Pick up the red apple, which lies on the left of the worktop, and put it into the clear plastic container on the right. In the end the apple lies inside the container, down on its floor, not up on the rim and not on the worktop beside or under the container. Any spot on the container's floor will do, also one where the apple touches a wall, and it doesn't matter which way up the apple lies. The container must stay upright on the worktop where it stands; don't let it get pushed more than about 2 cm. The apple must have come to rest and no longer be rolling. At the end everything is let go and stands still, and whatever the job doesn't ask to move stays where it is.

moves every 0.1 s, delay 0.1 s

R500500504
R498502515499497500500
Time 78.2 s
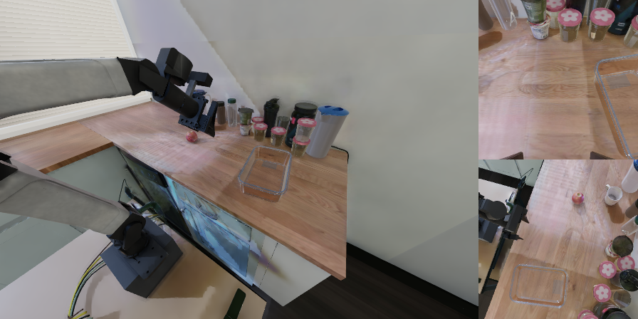C538 R470562363538567564584502447074

R496505532499494501500
R491513552497490501500
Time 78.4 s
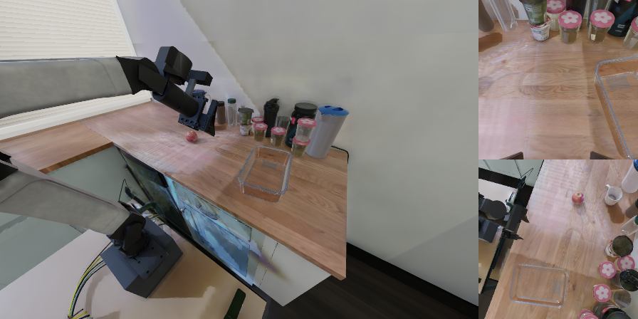C538 R470560365538566565585502447074

R484526570495486502500
R476536580494484502500
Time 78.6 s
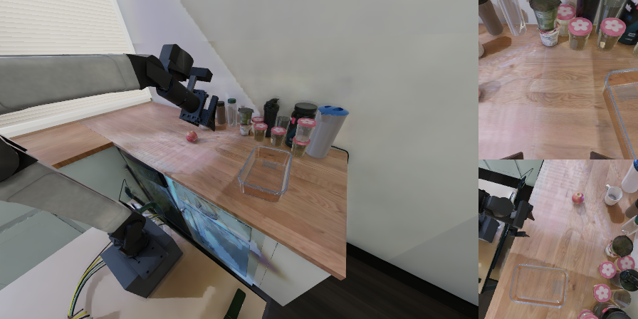C538 R469561373534566567588502453074

R468543587494483502500
R459548590495482501500
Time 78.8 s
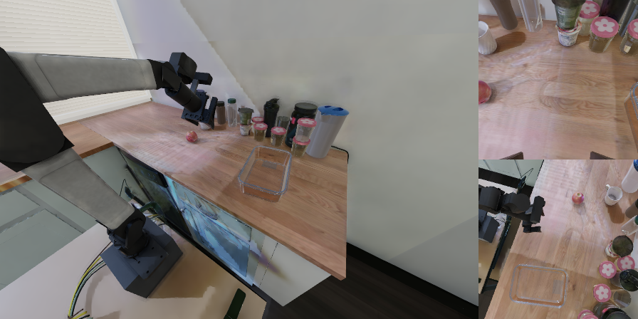C538 R464566386527569567592502461074

R449554589495482500500
R442561583495482499500
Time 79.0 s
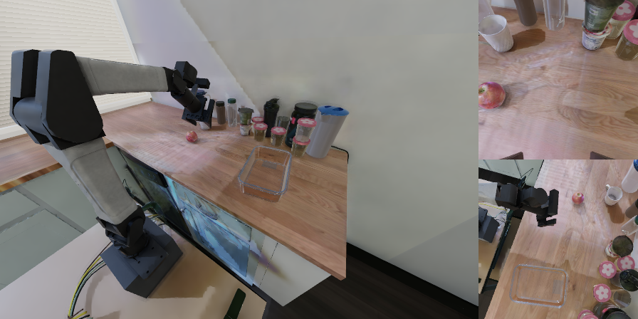C538 R457573401519571568596502471074

R438565573495483499500
R440566560495485499500
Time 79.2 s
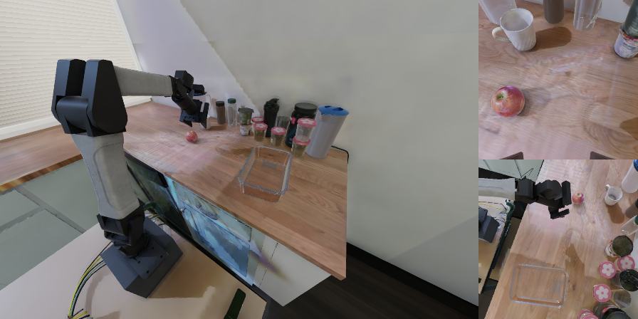C538 R447581415511572568598502481074

R446562547496488498500
R457553534497491498500
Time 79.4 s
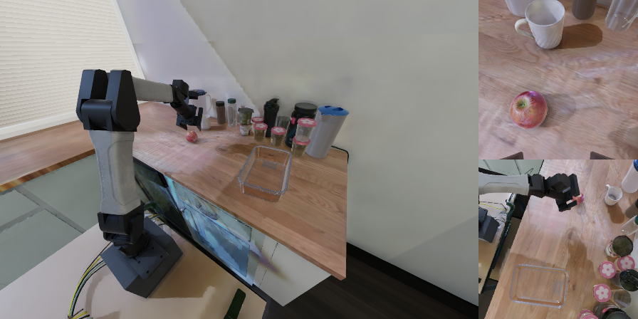C538 R437590425505574568600502490074

R472540522497494498500
R489526512498498498500
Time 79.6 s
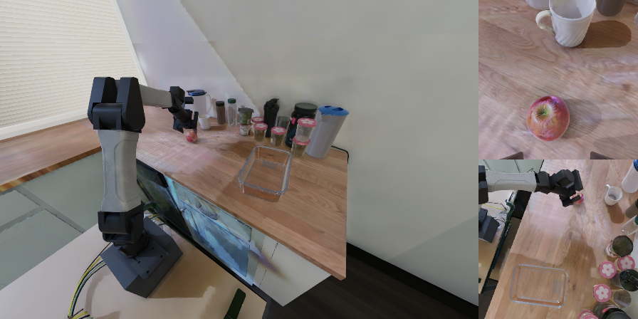C538 R429597430501574567600502496074

R500517506
R502515503
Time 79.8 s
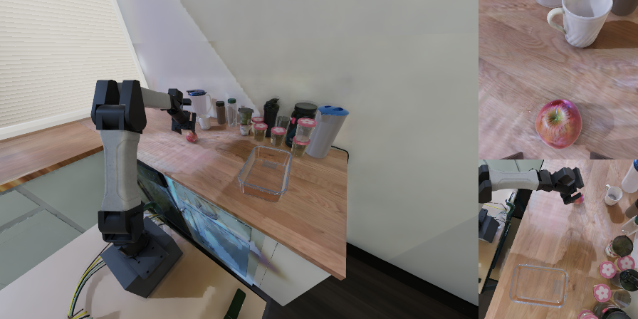C538 R426598432500574567600502498074

R503517501497501498500
R504517500497501498500
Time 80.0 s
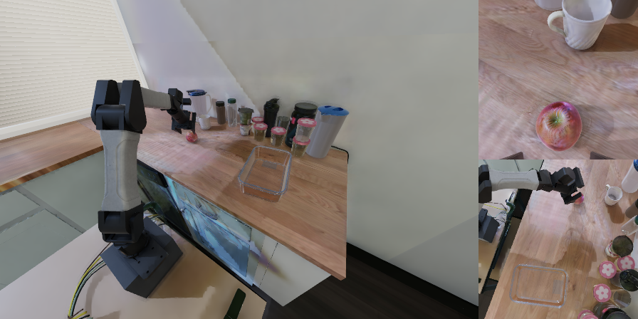C538 R426598432500573568600502498074

R504517500497501498500
R504518499496501498500
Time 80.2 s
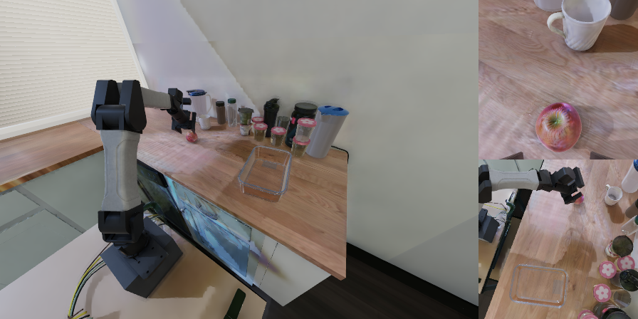C538 R426598432500573568600502498074

R502516498496500499500
R501510498
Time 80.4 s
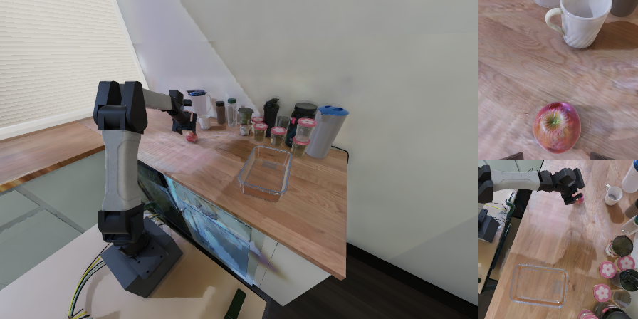C538 R427601433501574567600501497074

R500502498
R500498498
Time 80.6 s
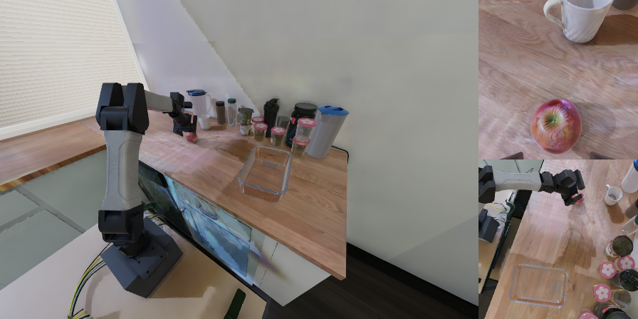C538 R427603432501575566600501498074

R500498498
R500498498
R500498498
R499498498
R499498498
R499498498
R500498498
R500498498
R499504505
R499510511
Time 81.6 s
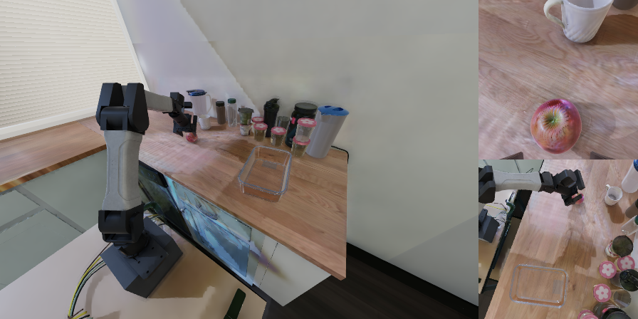C538 R427603432501575566600500498074

R499511511
R500522510
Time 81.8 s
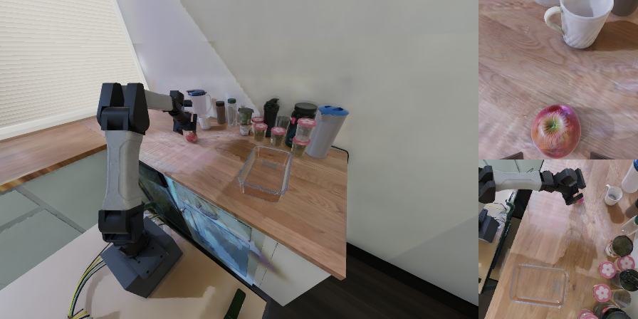C538 R427601435501574567600500498074

R499529508496500500500
R499529510497500500500
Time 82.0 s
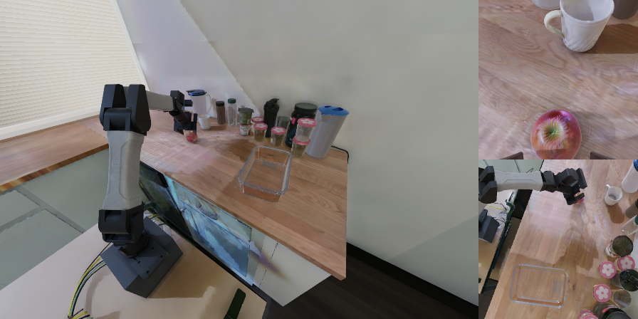C538 R427602436501574567600500498074

R500525509
R501519505
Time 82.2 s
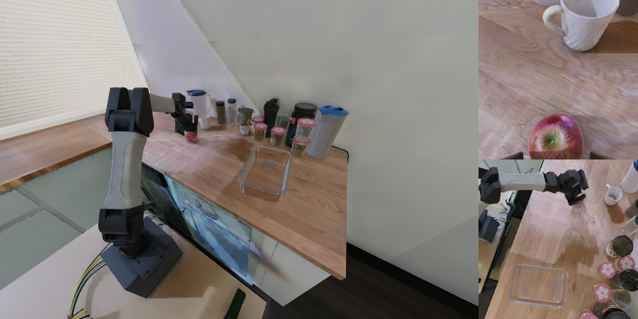C538 R427605438501574567600500498074

R500516506
R500516506
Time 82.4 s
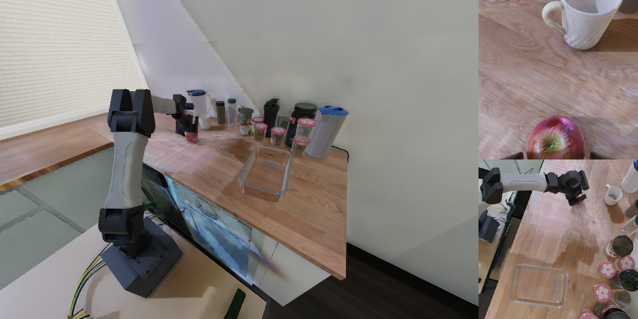C538 R427606439501575567600500498074

R500518506
R501520505
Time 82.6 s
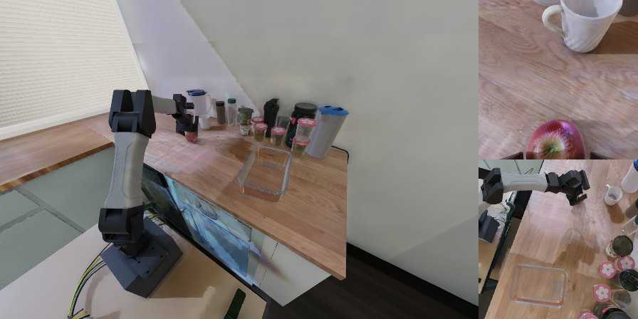C538 R427606440501574567600500498074

R500520503
R500519503
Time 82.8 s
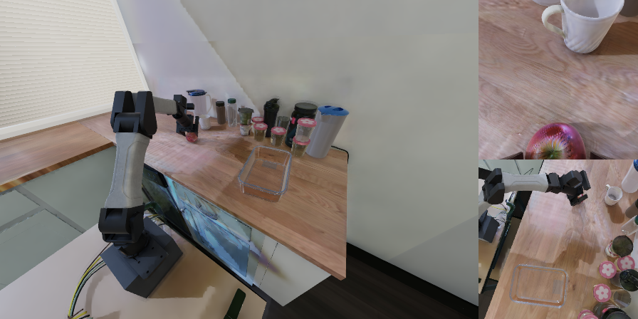C538 R427607441501574567600500498074

R500517502
R501515501
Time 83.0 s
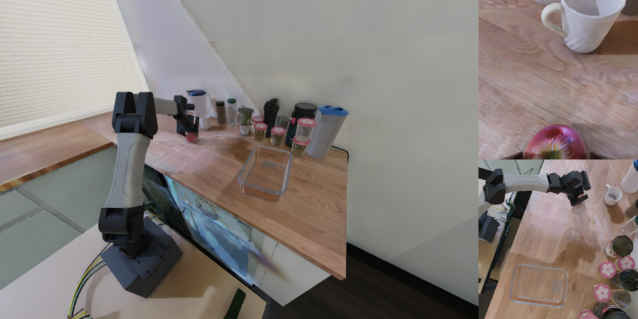C538 R427608441501574567600500498074

R500515499
R500515499
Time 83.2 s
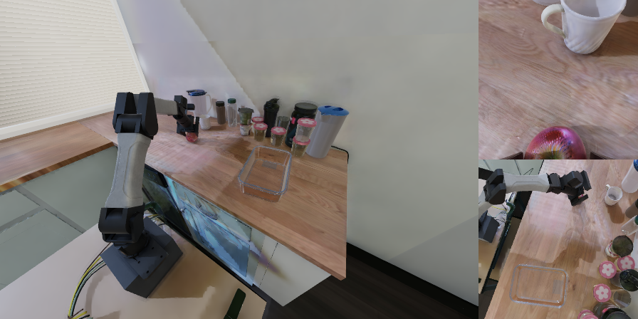C538 R427608442501574567600500498074

R500515499
R501515499
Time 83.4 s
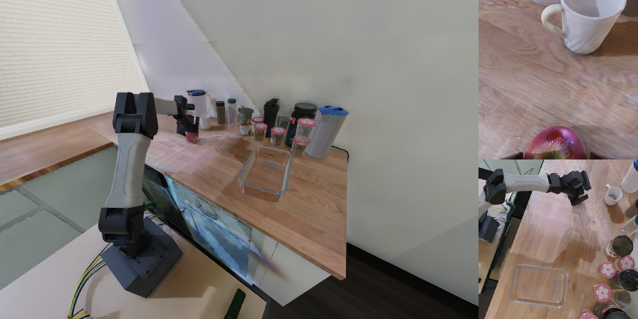C538 R427608442501574567600500498074

R500513499
R500509499
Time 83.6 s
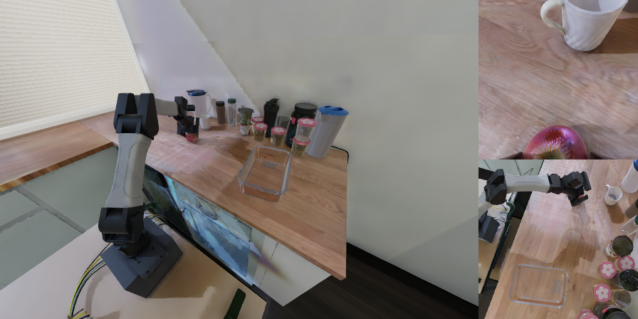C538 R427610441501575566600500498074

R500503500
hold
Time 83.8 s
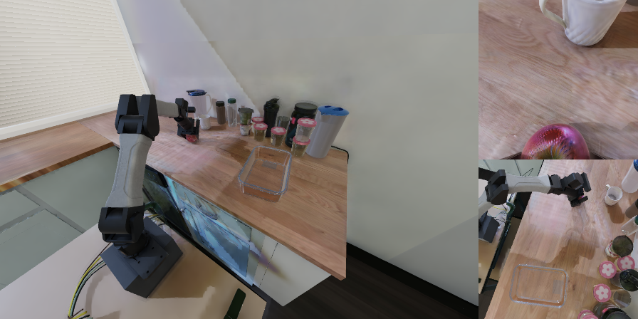C538 R427612441501576565600500498074

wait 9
R500499501501500500493
R500499501501500500493
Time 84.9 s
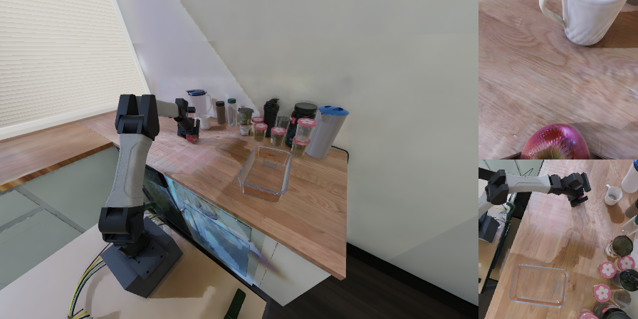C538 R427612441501576565600500498071

R500499501501500500487
R500499501501500500493
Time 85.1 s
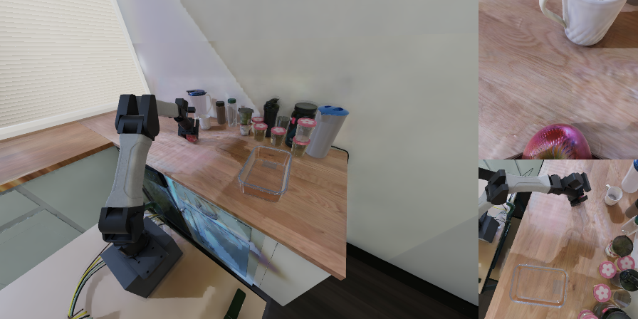C538 R427612441501576565600500498067

R500499500501500500487
R500499500501500500487
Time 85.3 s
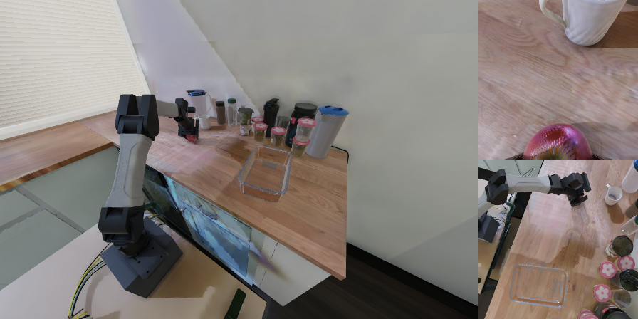C538 R427612441501576565600500498066

R500499500500500500493
R500498500500500500493
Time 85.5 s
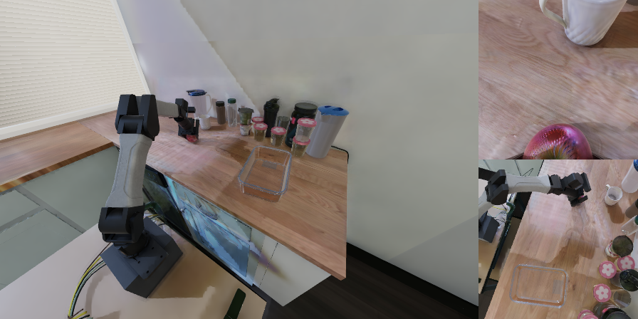C538 R427612441501576565600500498065

R502487499502501500493
R503477498504501500490
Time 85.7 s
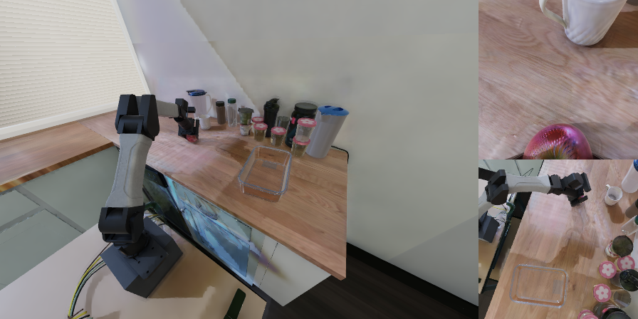C538 R427612441501576565600500498065

R510465493505502500490
R515454489505503500490
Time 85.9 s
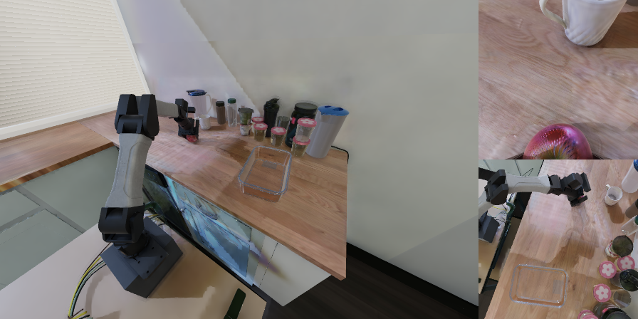C538 R427612441501575566600500498065

R524446484506505500490
R532439483507506500490
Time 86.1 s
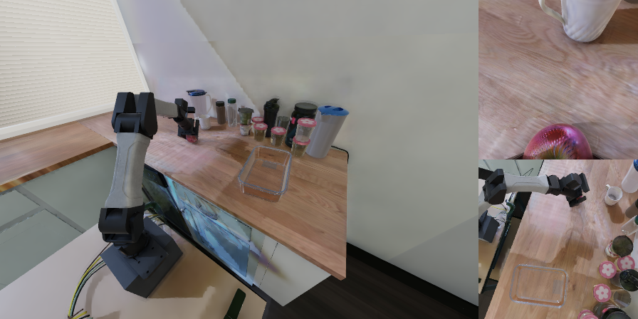C538 R428611438502576565600500497065

R538440479507508499490
R539444478507508499490
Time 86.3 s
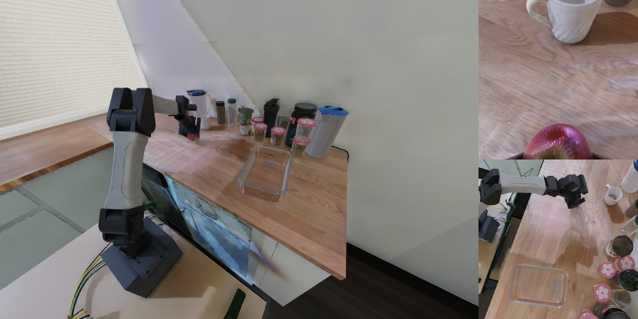C538 R433606435504575566600500494065

R537453475505508500490
R536460475504508500490
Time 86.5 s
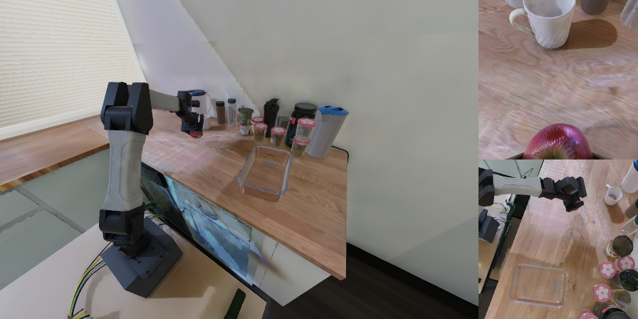C538 R439600432507573568599500489065

R536463475504508500490
R536464474504508500490
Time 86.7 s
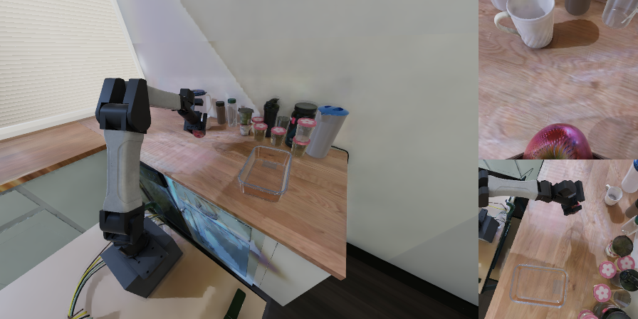C538 R445597428510573567599500485065

R536464473504508499490
R536463473505509499490
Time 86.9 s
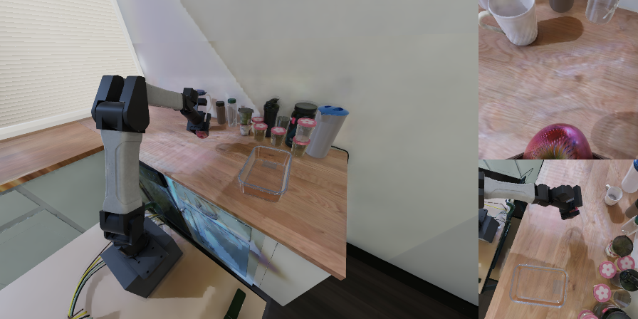C538 R450596424513573567598500480065

R536464473505509499490
R537466473504509499490
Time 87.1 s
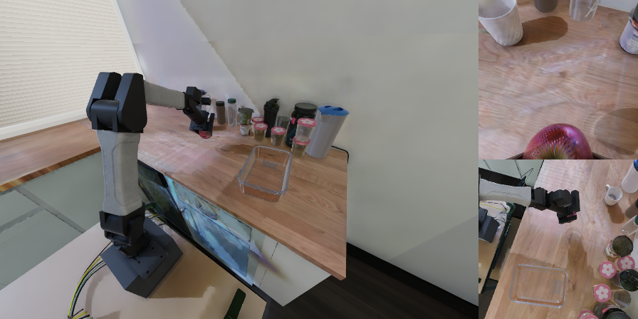C538 R456594419516573566597500476065

R538468473504510499490
R537470472504510499490
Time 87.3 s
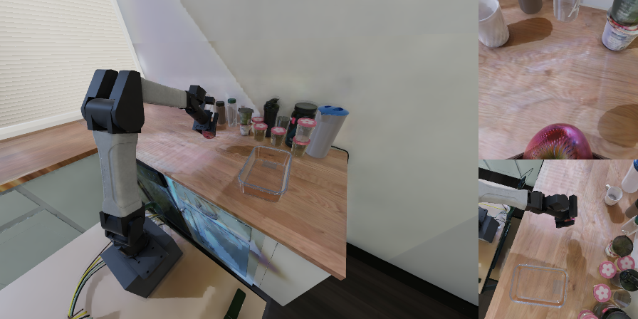C538 R462591415520573566596500471065

R536472469504510499490
R536473469504510499490
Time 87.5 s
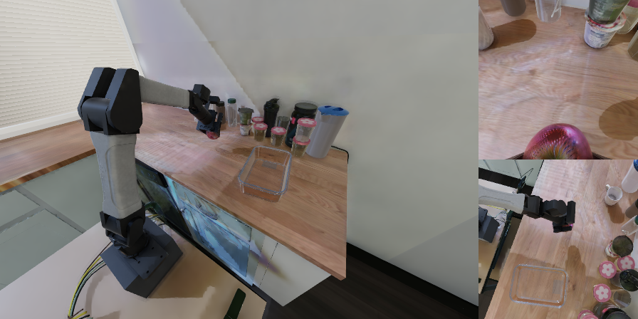C538 R468590411524572565594500466065

R536472471504510499490
R537472472504510498490
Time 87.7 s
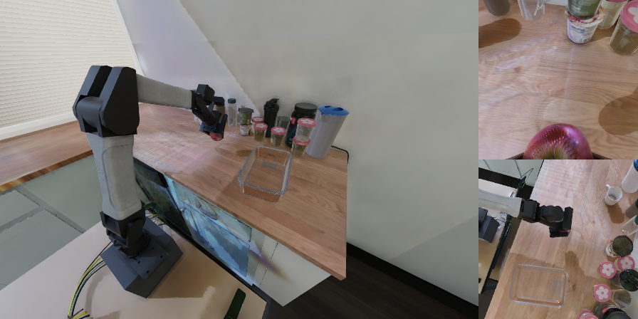C538 R474589406527573563592500460065

R536473472504510498490
R534475471504510498490
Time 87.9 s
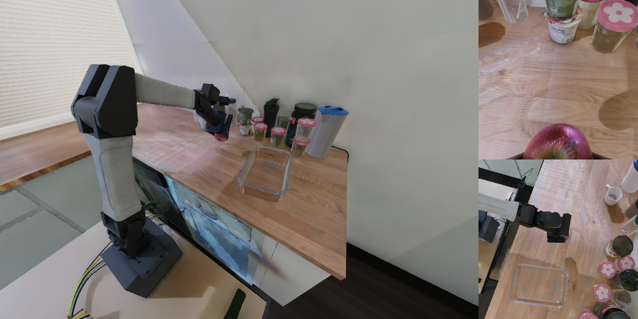C538 R480588402531572562589500455065

R535476470504510498490
R536477470504511498490
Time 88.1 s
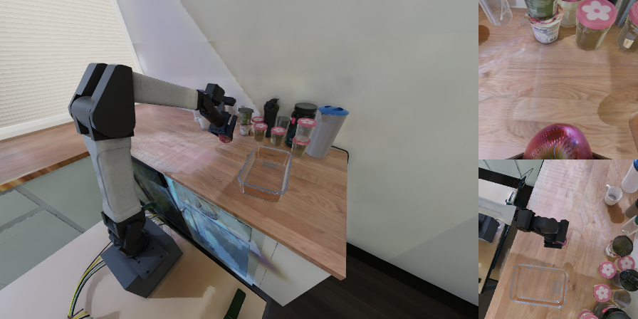C538 R485587397535572560587500450065

R536476471504511498490
R536477472504511498490
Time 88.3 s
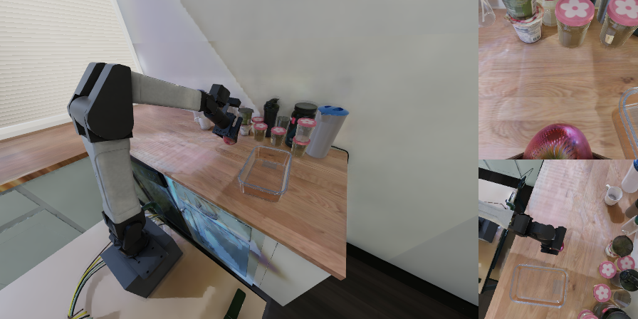C538 R491587393538572558584500445065

R536477472504510498490
R535478471503510498490
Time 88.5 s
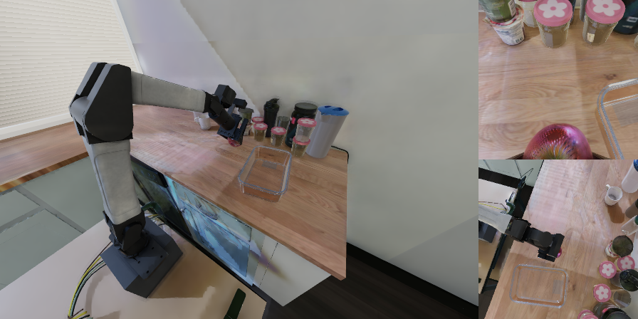C538 R497587388542572556580500440065

R535479471503510498490
R535480472503510498490
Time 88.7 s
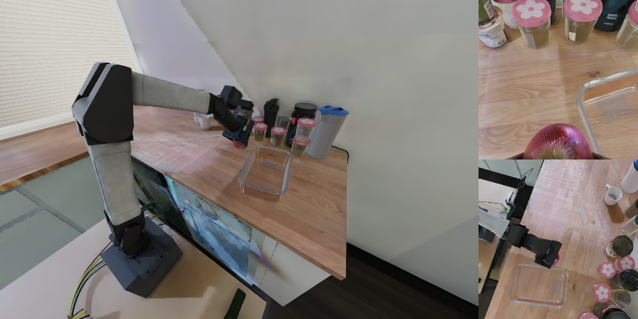C538 R503587383545572553576500435065

R534481473503510498490
R535485474502510498490
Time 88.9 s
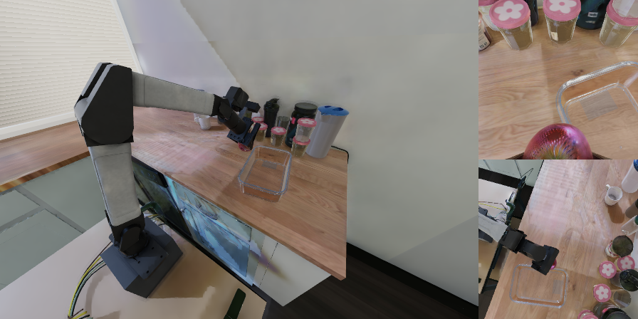C538 R509587378548572550572500431065

R536488474502510499490
R537491476501510499490
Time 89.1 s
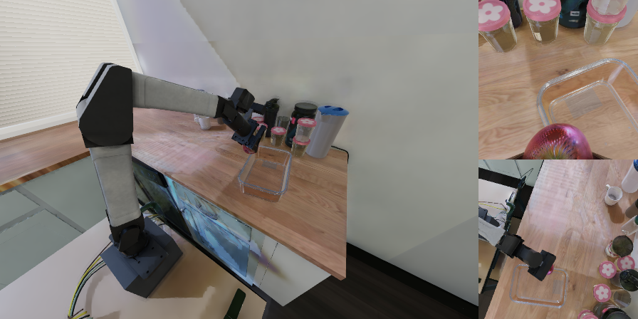C538 R514587373551572548568500427065

R537500479500509500490
R536510481499509502490
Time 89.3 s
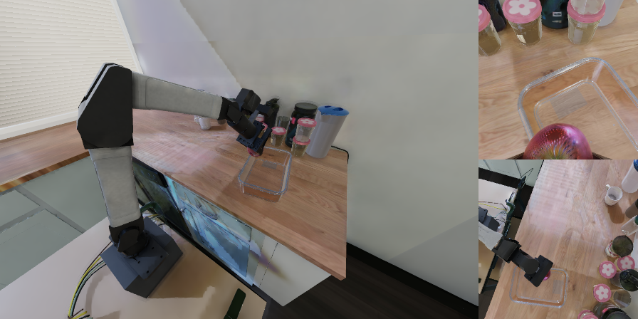C538 R519587369554571545564500423065

R533518482498508504490
R527526486497506505490
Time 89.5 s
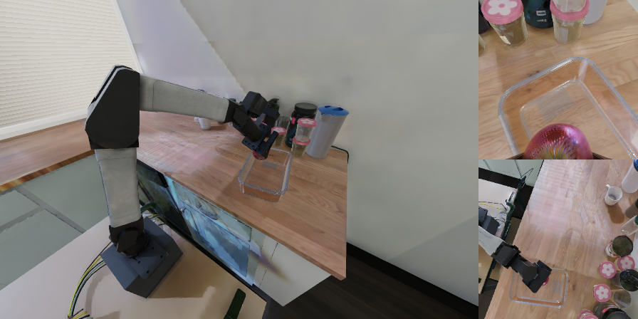C538 R524590365555573541560500420065

R521525491497504505490
R516522496497503504490
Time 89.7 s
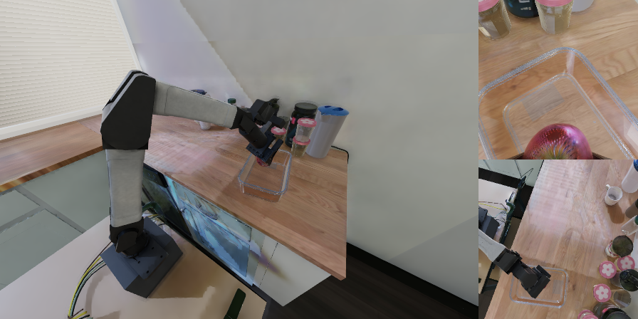C538 R527596362553576537557500418065

R513516500498502503490
R512506501
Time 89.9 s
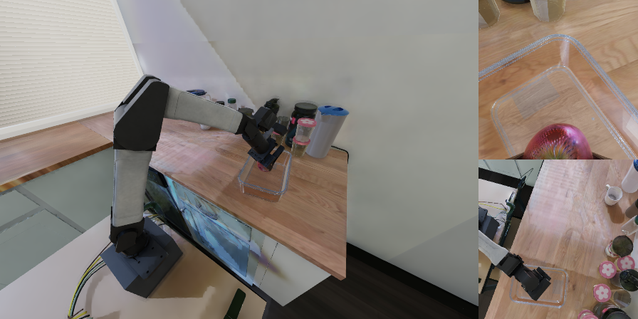C538 R528601361551579535557500417065

R512503501500501501490
R512501501
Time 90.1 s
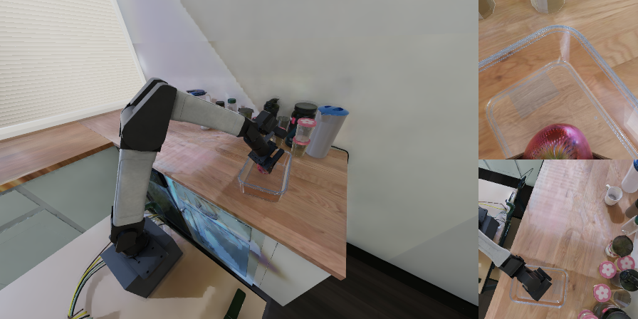C538 R528604361549580534556500417065

R511503501500501501490
R509504501
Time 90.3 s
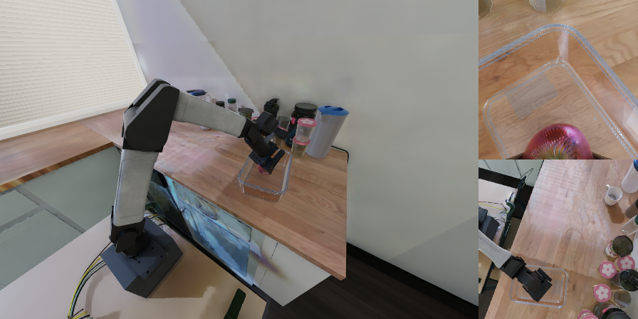C538 R529605361549581533556500417065

R509504502500501501490
R509500502
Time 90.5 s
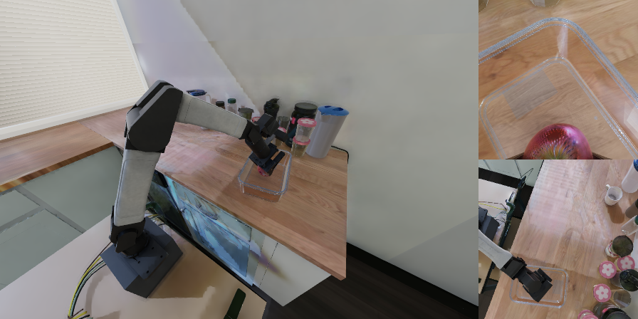C538 R529607360548581532556500417065

R509499502
R510499502501501500490
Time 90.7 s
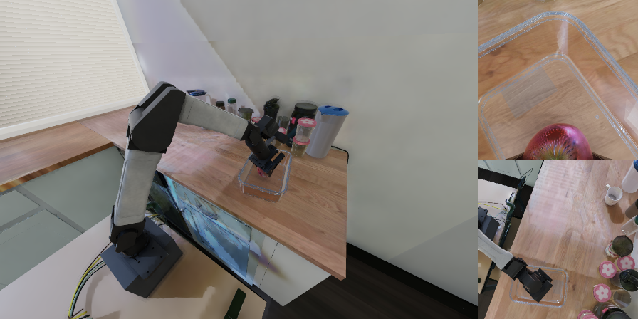C538 R528609360547582532556500417065

R510500502
R510500502
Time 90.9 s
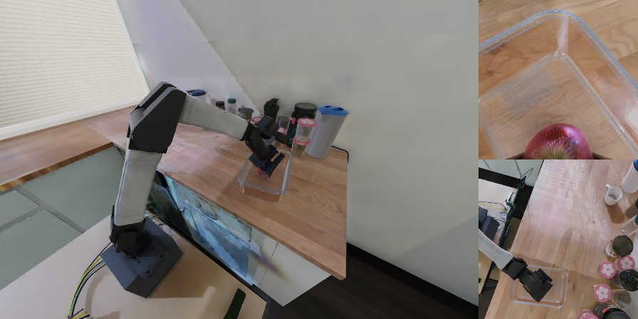C538 R528609360547582532556500417065

R510497503
R510494503
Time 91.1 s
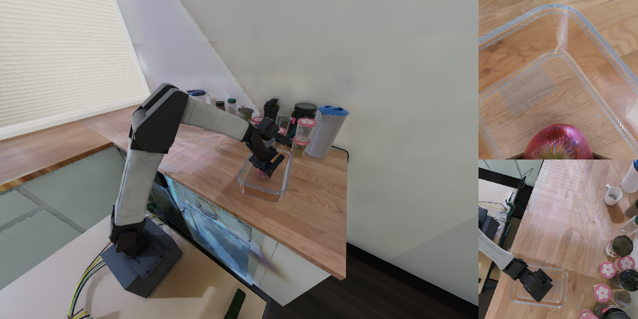C538 R528610360546583531556500417065

R510493503
R510493503
R510493503
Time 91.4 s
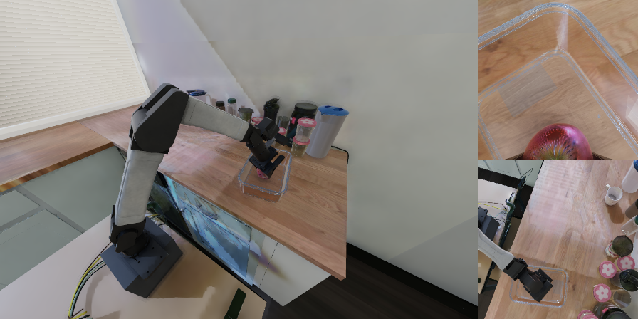C538 R528610360546583531556500417065

R509494503
R505496502
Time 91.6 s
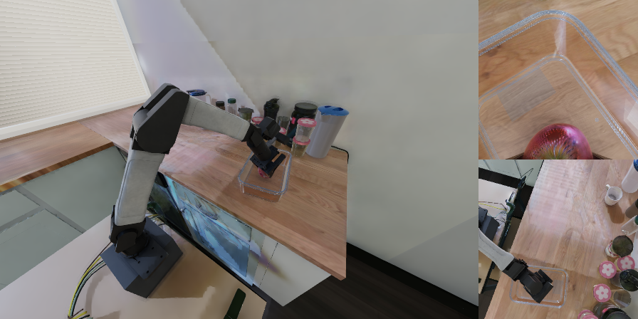C538 R530609360548582532555500417065

hold
R498502501
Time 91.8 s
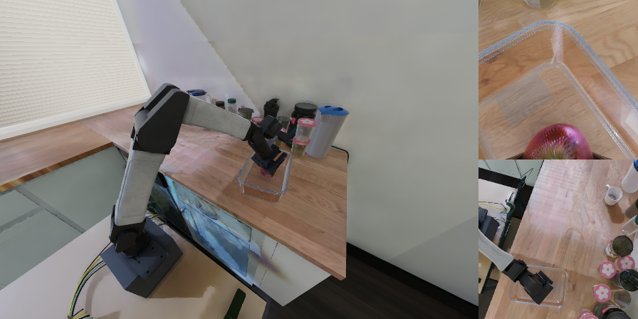C538 R531608361549581532555500417065

R498502500
R498501501
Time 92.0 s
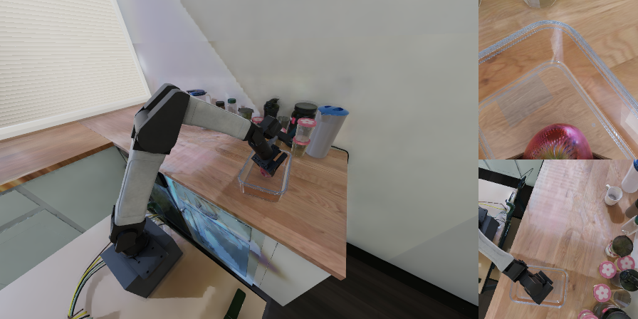C538 R531609361548581532555500417065

hold
hold
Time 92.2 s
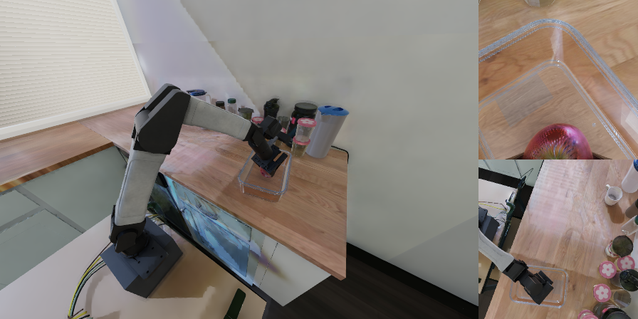C538 R531609361548581532555500417065

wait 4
R498501499499500501514
R498500499499500501510
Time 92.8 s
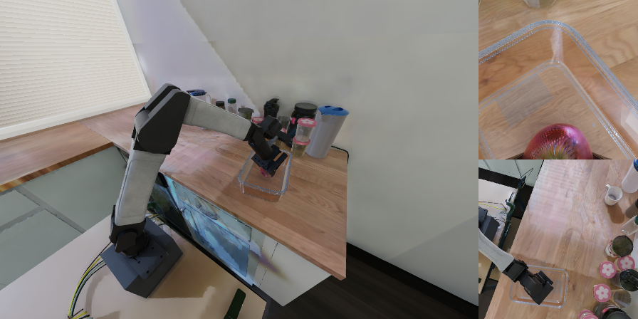C538 R531609361548581532555500416065

R499501499499500501508
R497503499
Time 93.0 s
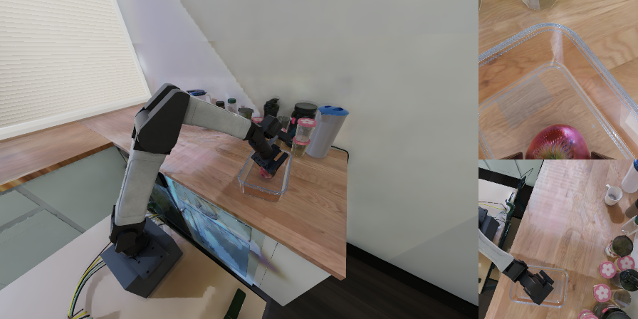C538 R532608361549581532555500416075

R495506498
R495506497
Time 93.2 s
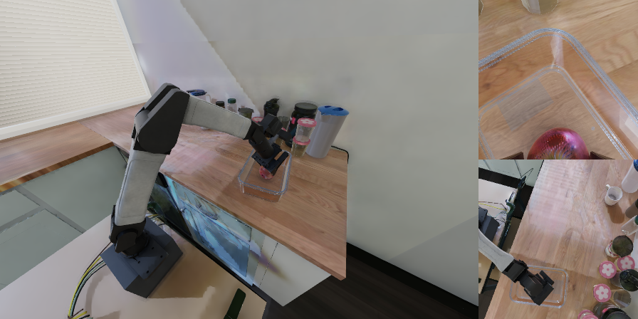C538 R532607361549581533555500416074

R495506497
R492494495500499500500
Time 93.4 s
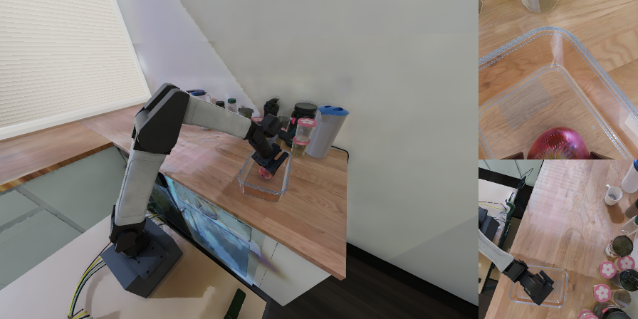C538 R532607361549581532555500416074

R490482494501499498500
R487462491503499494500
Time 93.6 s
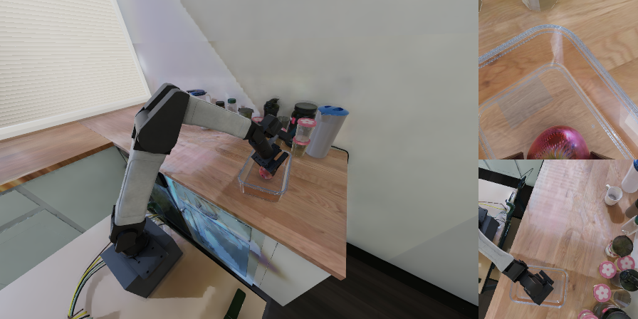C538 R531608361548582532555500416074

R486439490506499490500
R491417493509500485500
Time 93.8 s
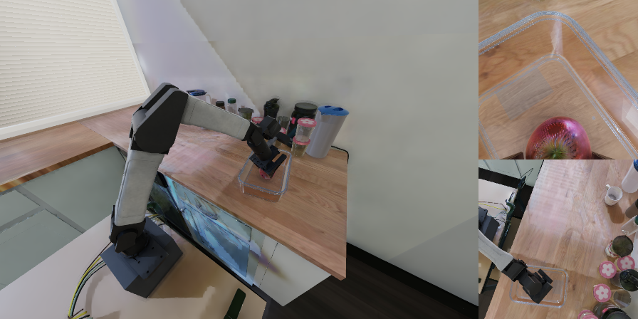C538 R529607359547582531555500416074

R497429498509500486500
R498434499509499486500
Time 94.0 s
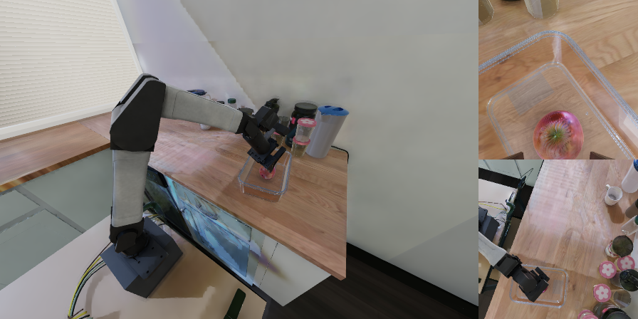C538 R528596358553578535555500416074

R497462498505499492500
R497477498503499495500
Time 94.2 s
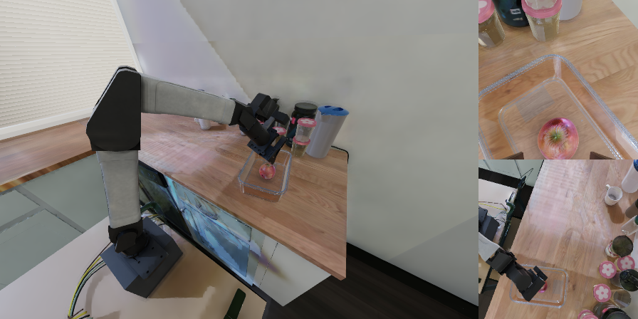C538 R528588358557573538555500416074

R497484498502500496500
R497485498502500496500
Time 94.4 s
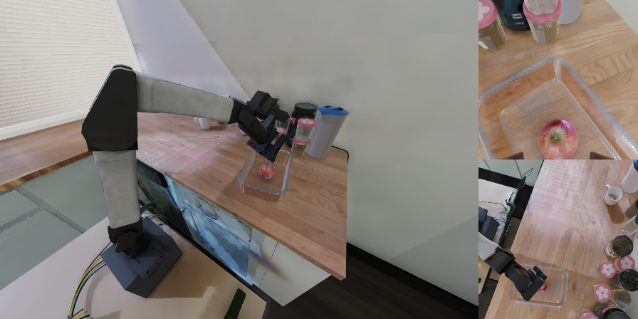C538 R528587358557573538555500416074

R497486498502500496500
R498486497502500496500
R499486498502500496500
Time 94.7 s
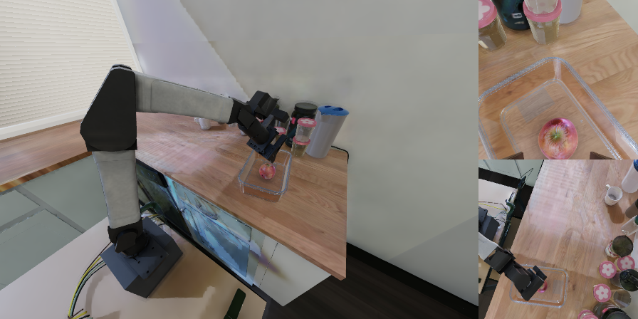C538 R527586358557573538555500416074

R501487500502500496500
R502492501501499497500
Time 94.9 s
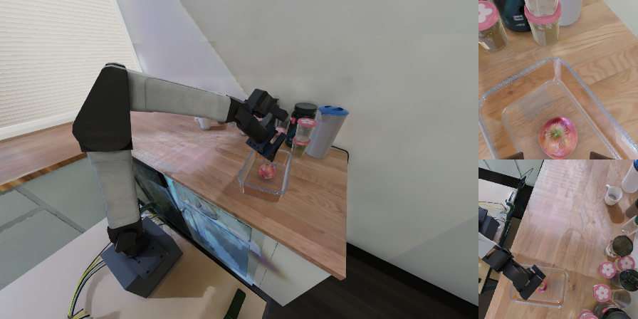C538 R527584358558571539555500416074

R502498501
R502501501
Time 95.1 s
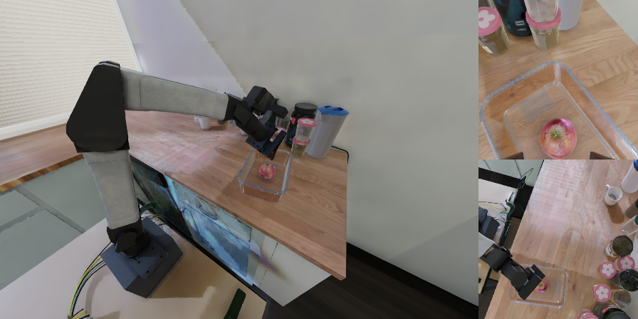C538 R527583358559570539555500416074

R502501501
R502501501
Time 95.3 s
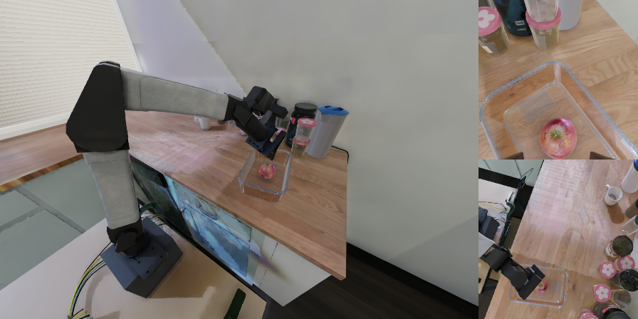C538 R527583358559570539555500416074

R502501501
hold
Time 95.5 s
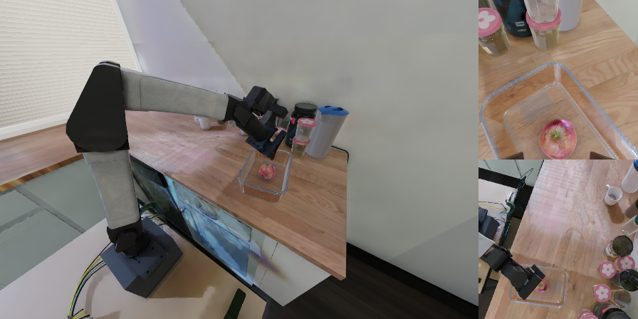C538 R527583358560570539555500417074

hold
hold
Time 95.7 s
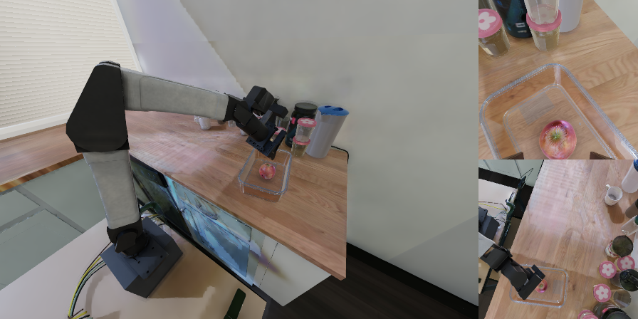C538 R527582358560570540555500417074

hold
R500502500
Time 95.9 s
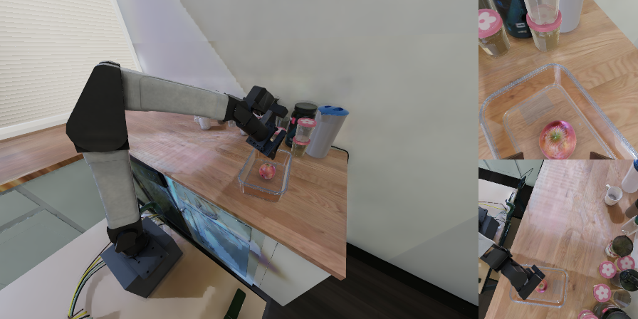C538 R527582358560570540555500417074

hold
hold
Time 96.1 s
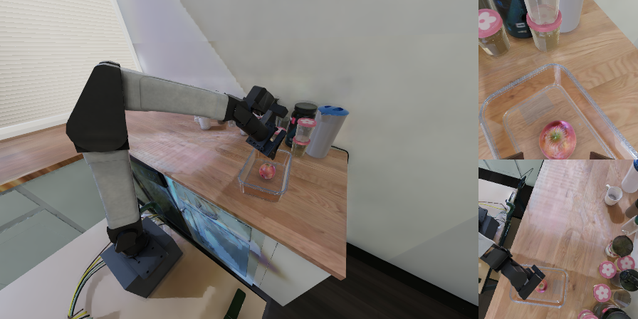C538 R527582358560570540555500417074

hold
hold
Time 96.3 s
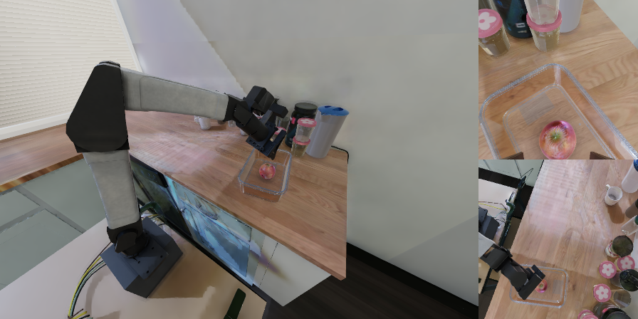C538 R527582358560570540555500417074

hold
hold
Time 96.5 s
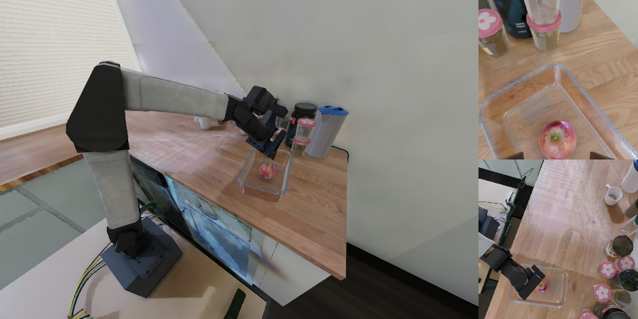C538 R527582358560570540555500417074

hold
hold
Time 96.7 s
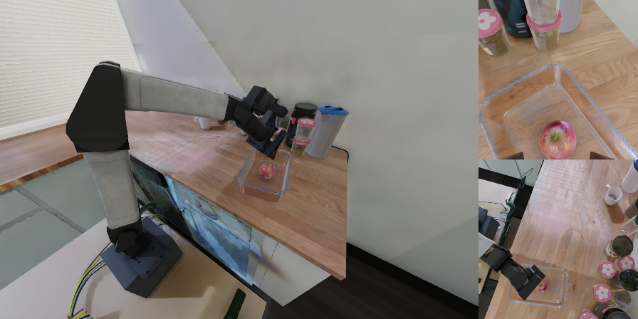C538 R527582358560570540555500417074

hold
hold
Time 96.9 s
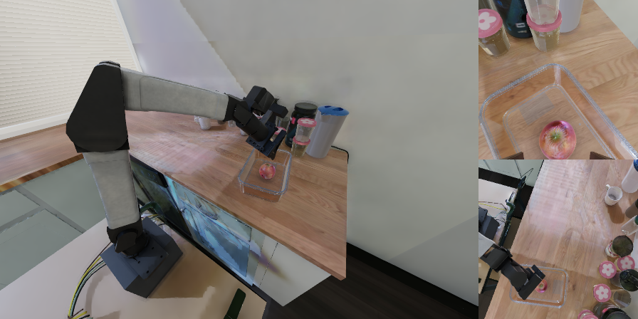C538 R527582358560570540555500417074

done
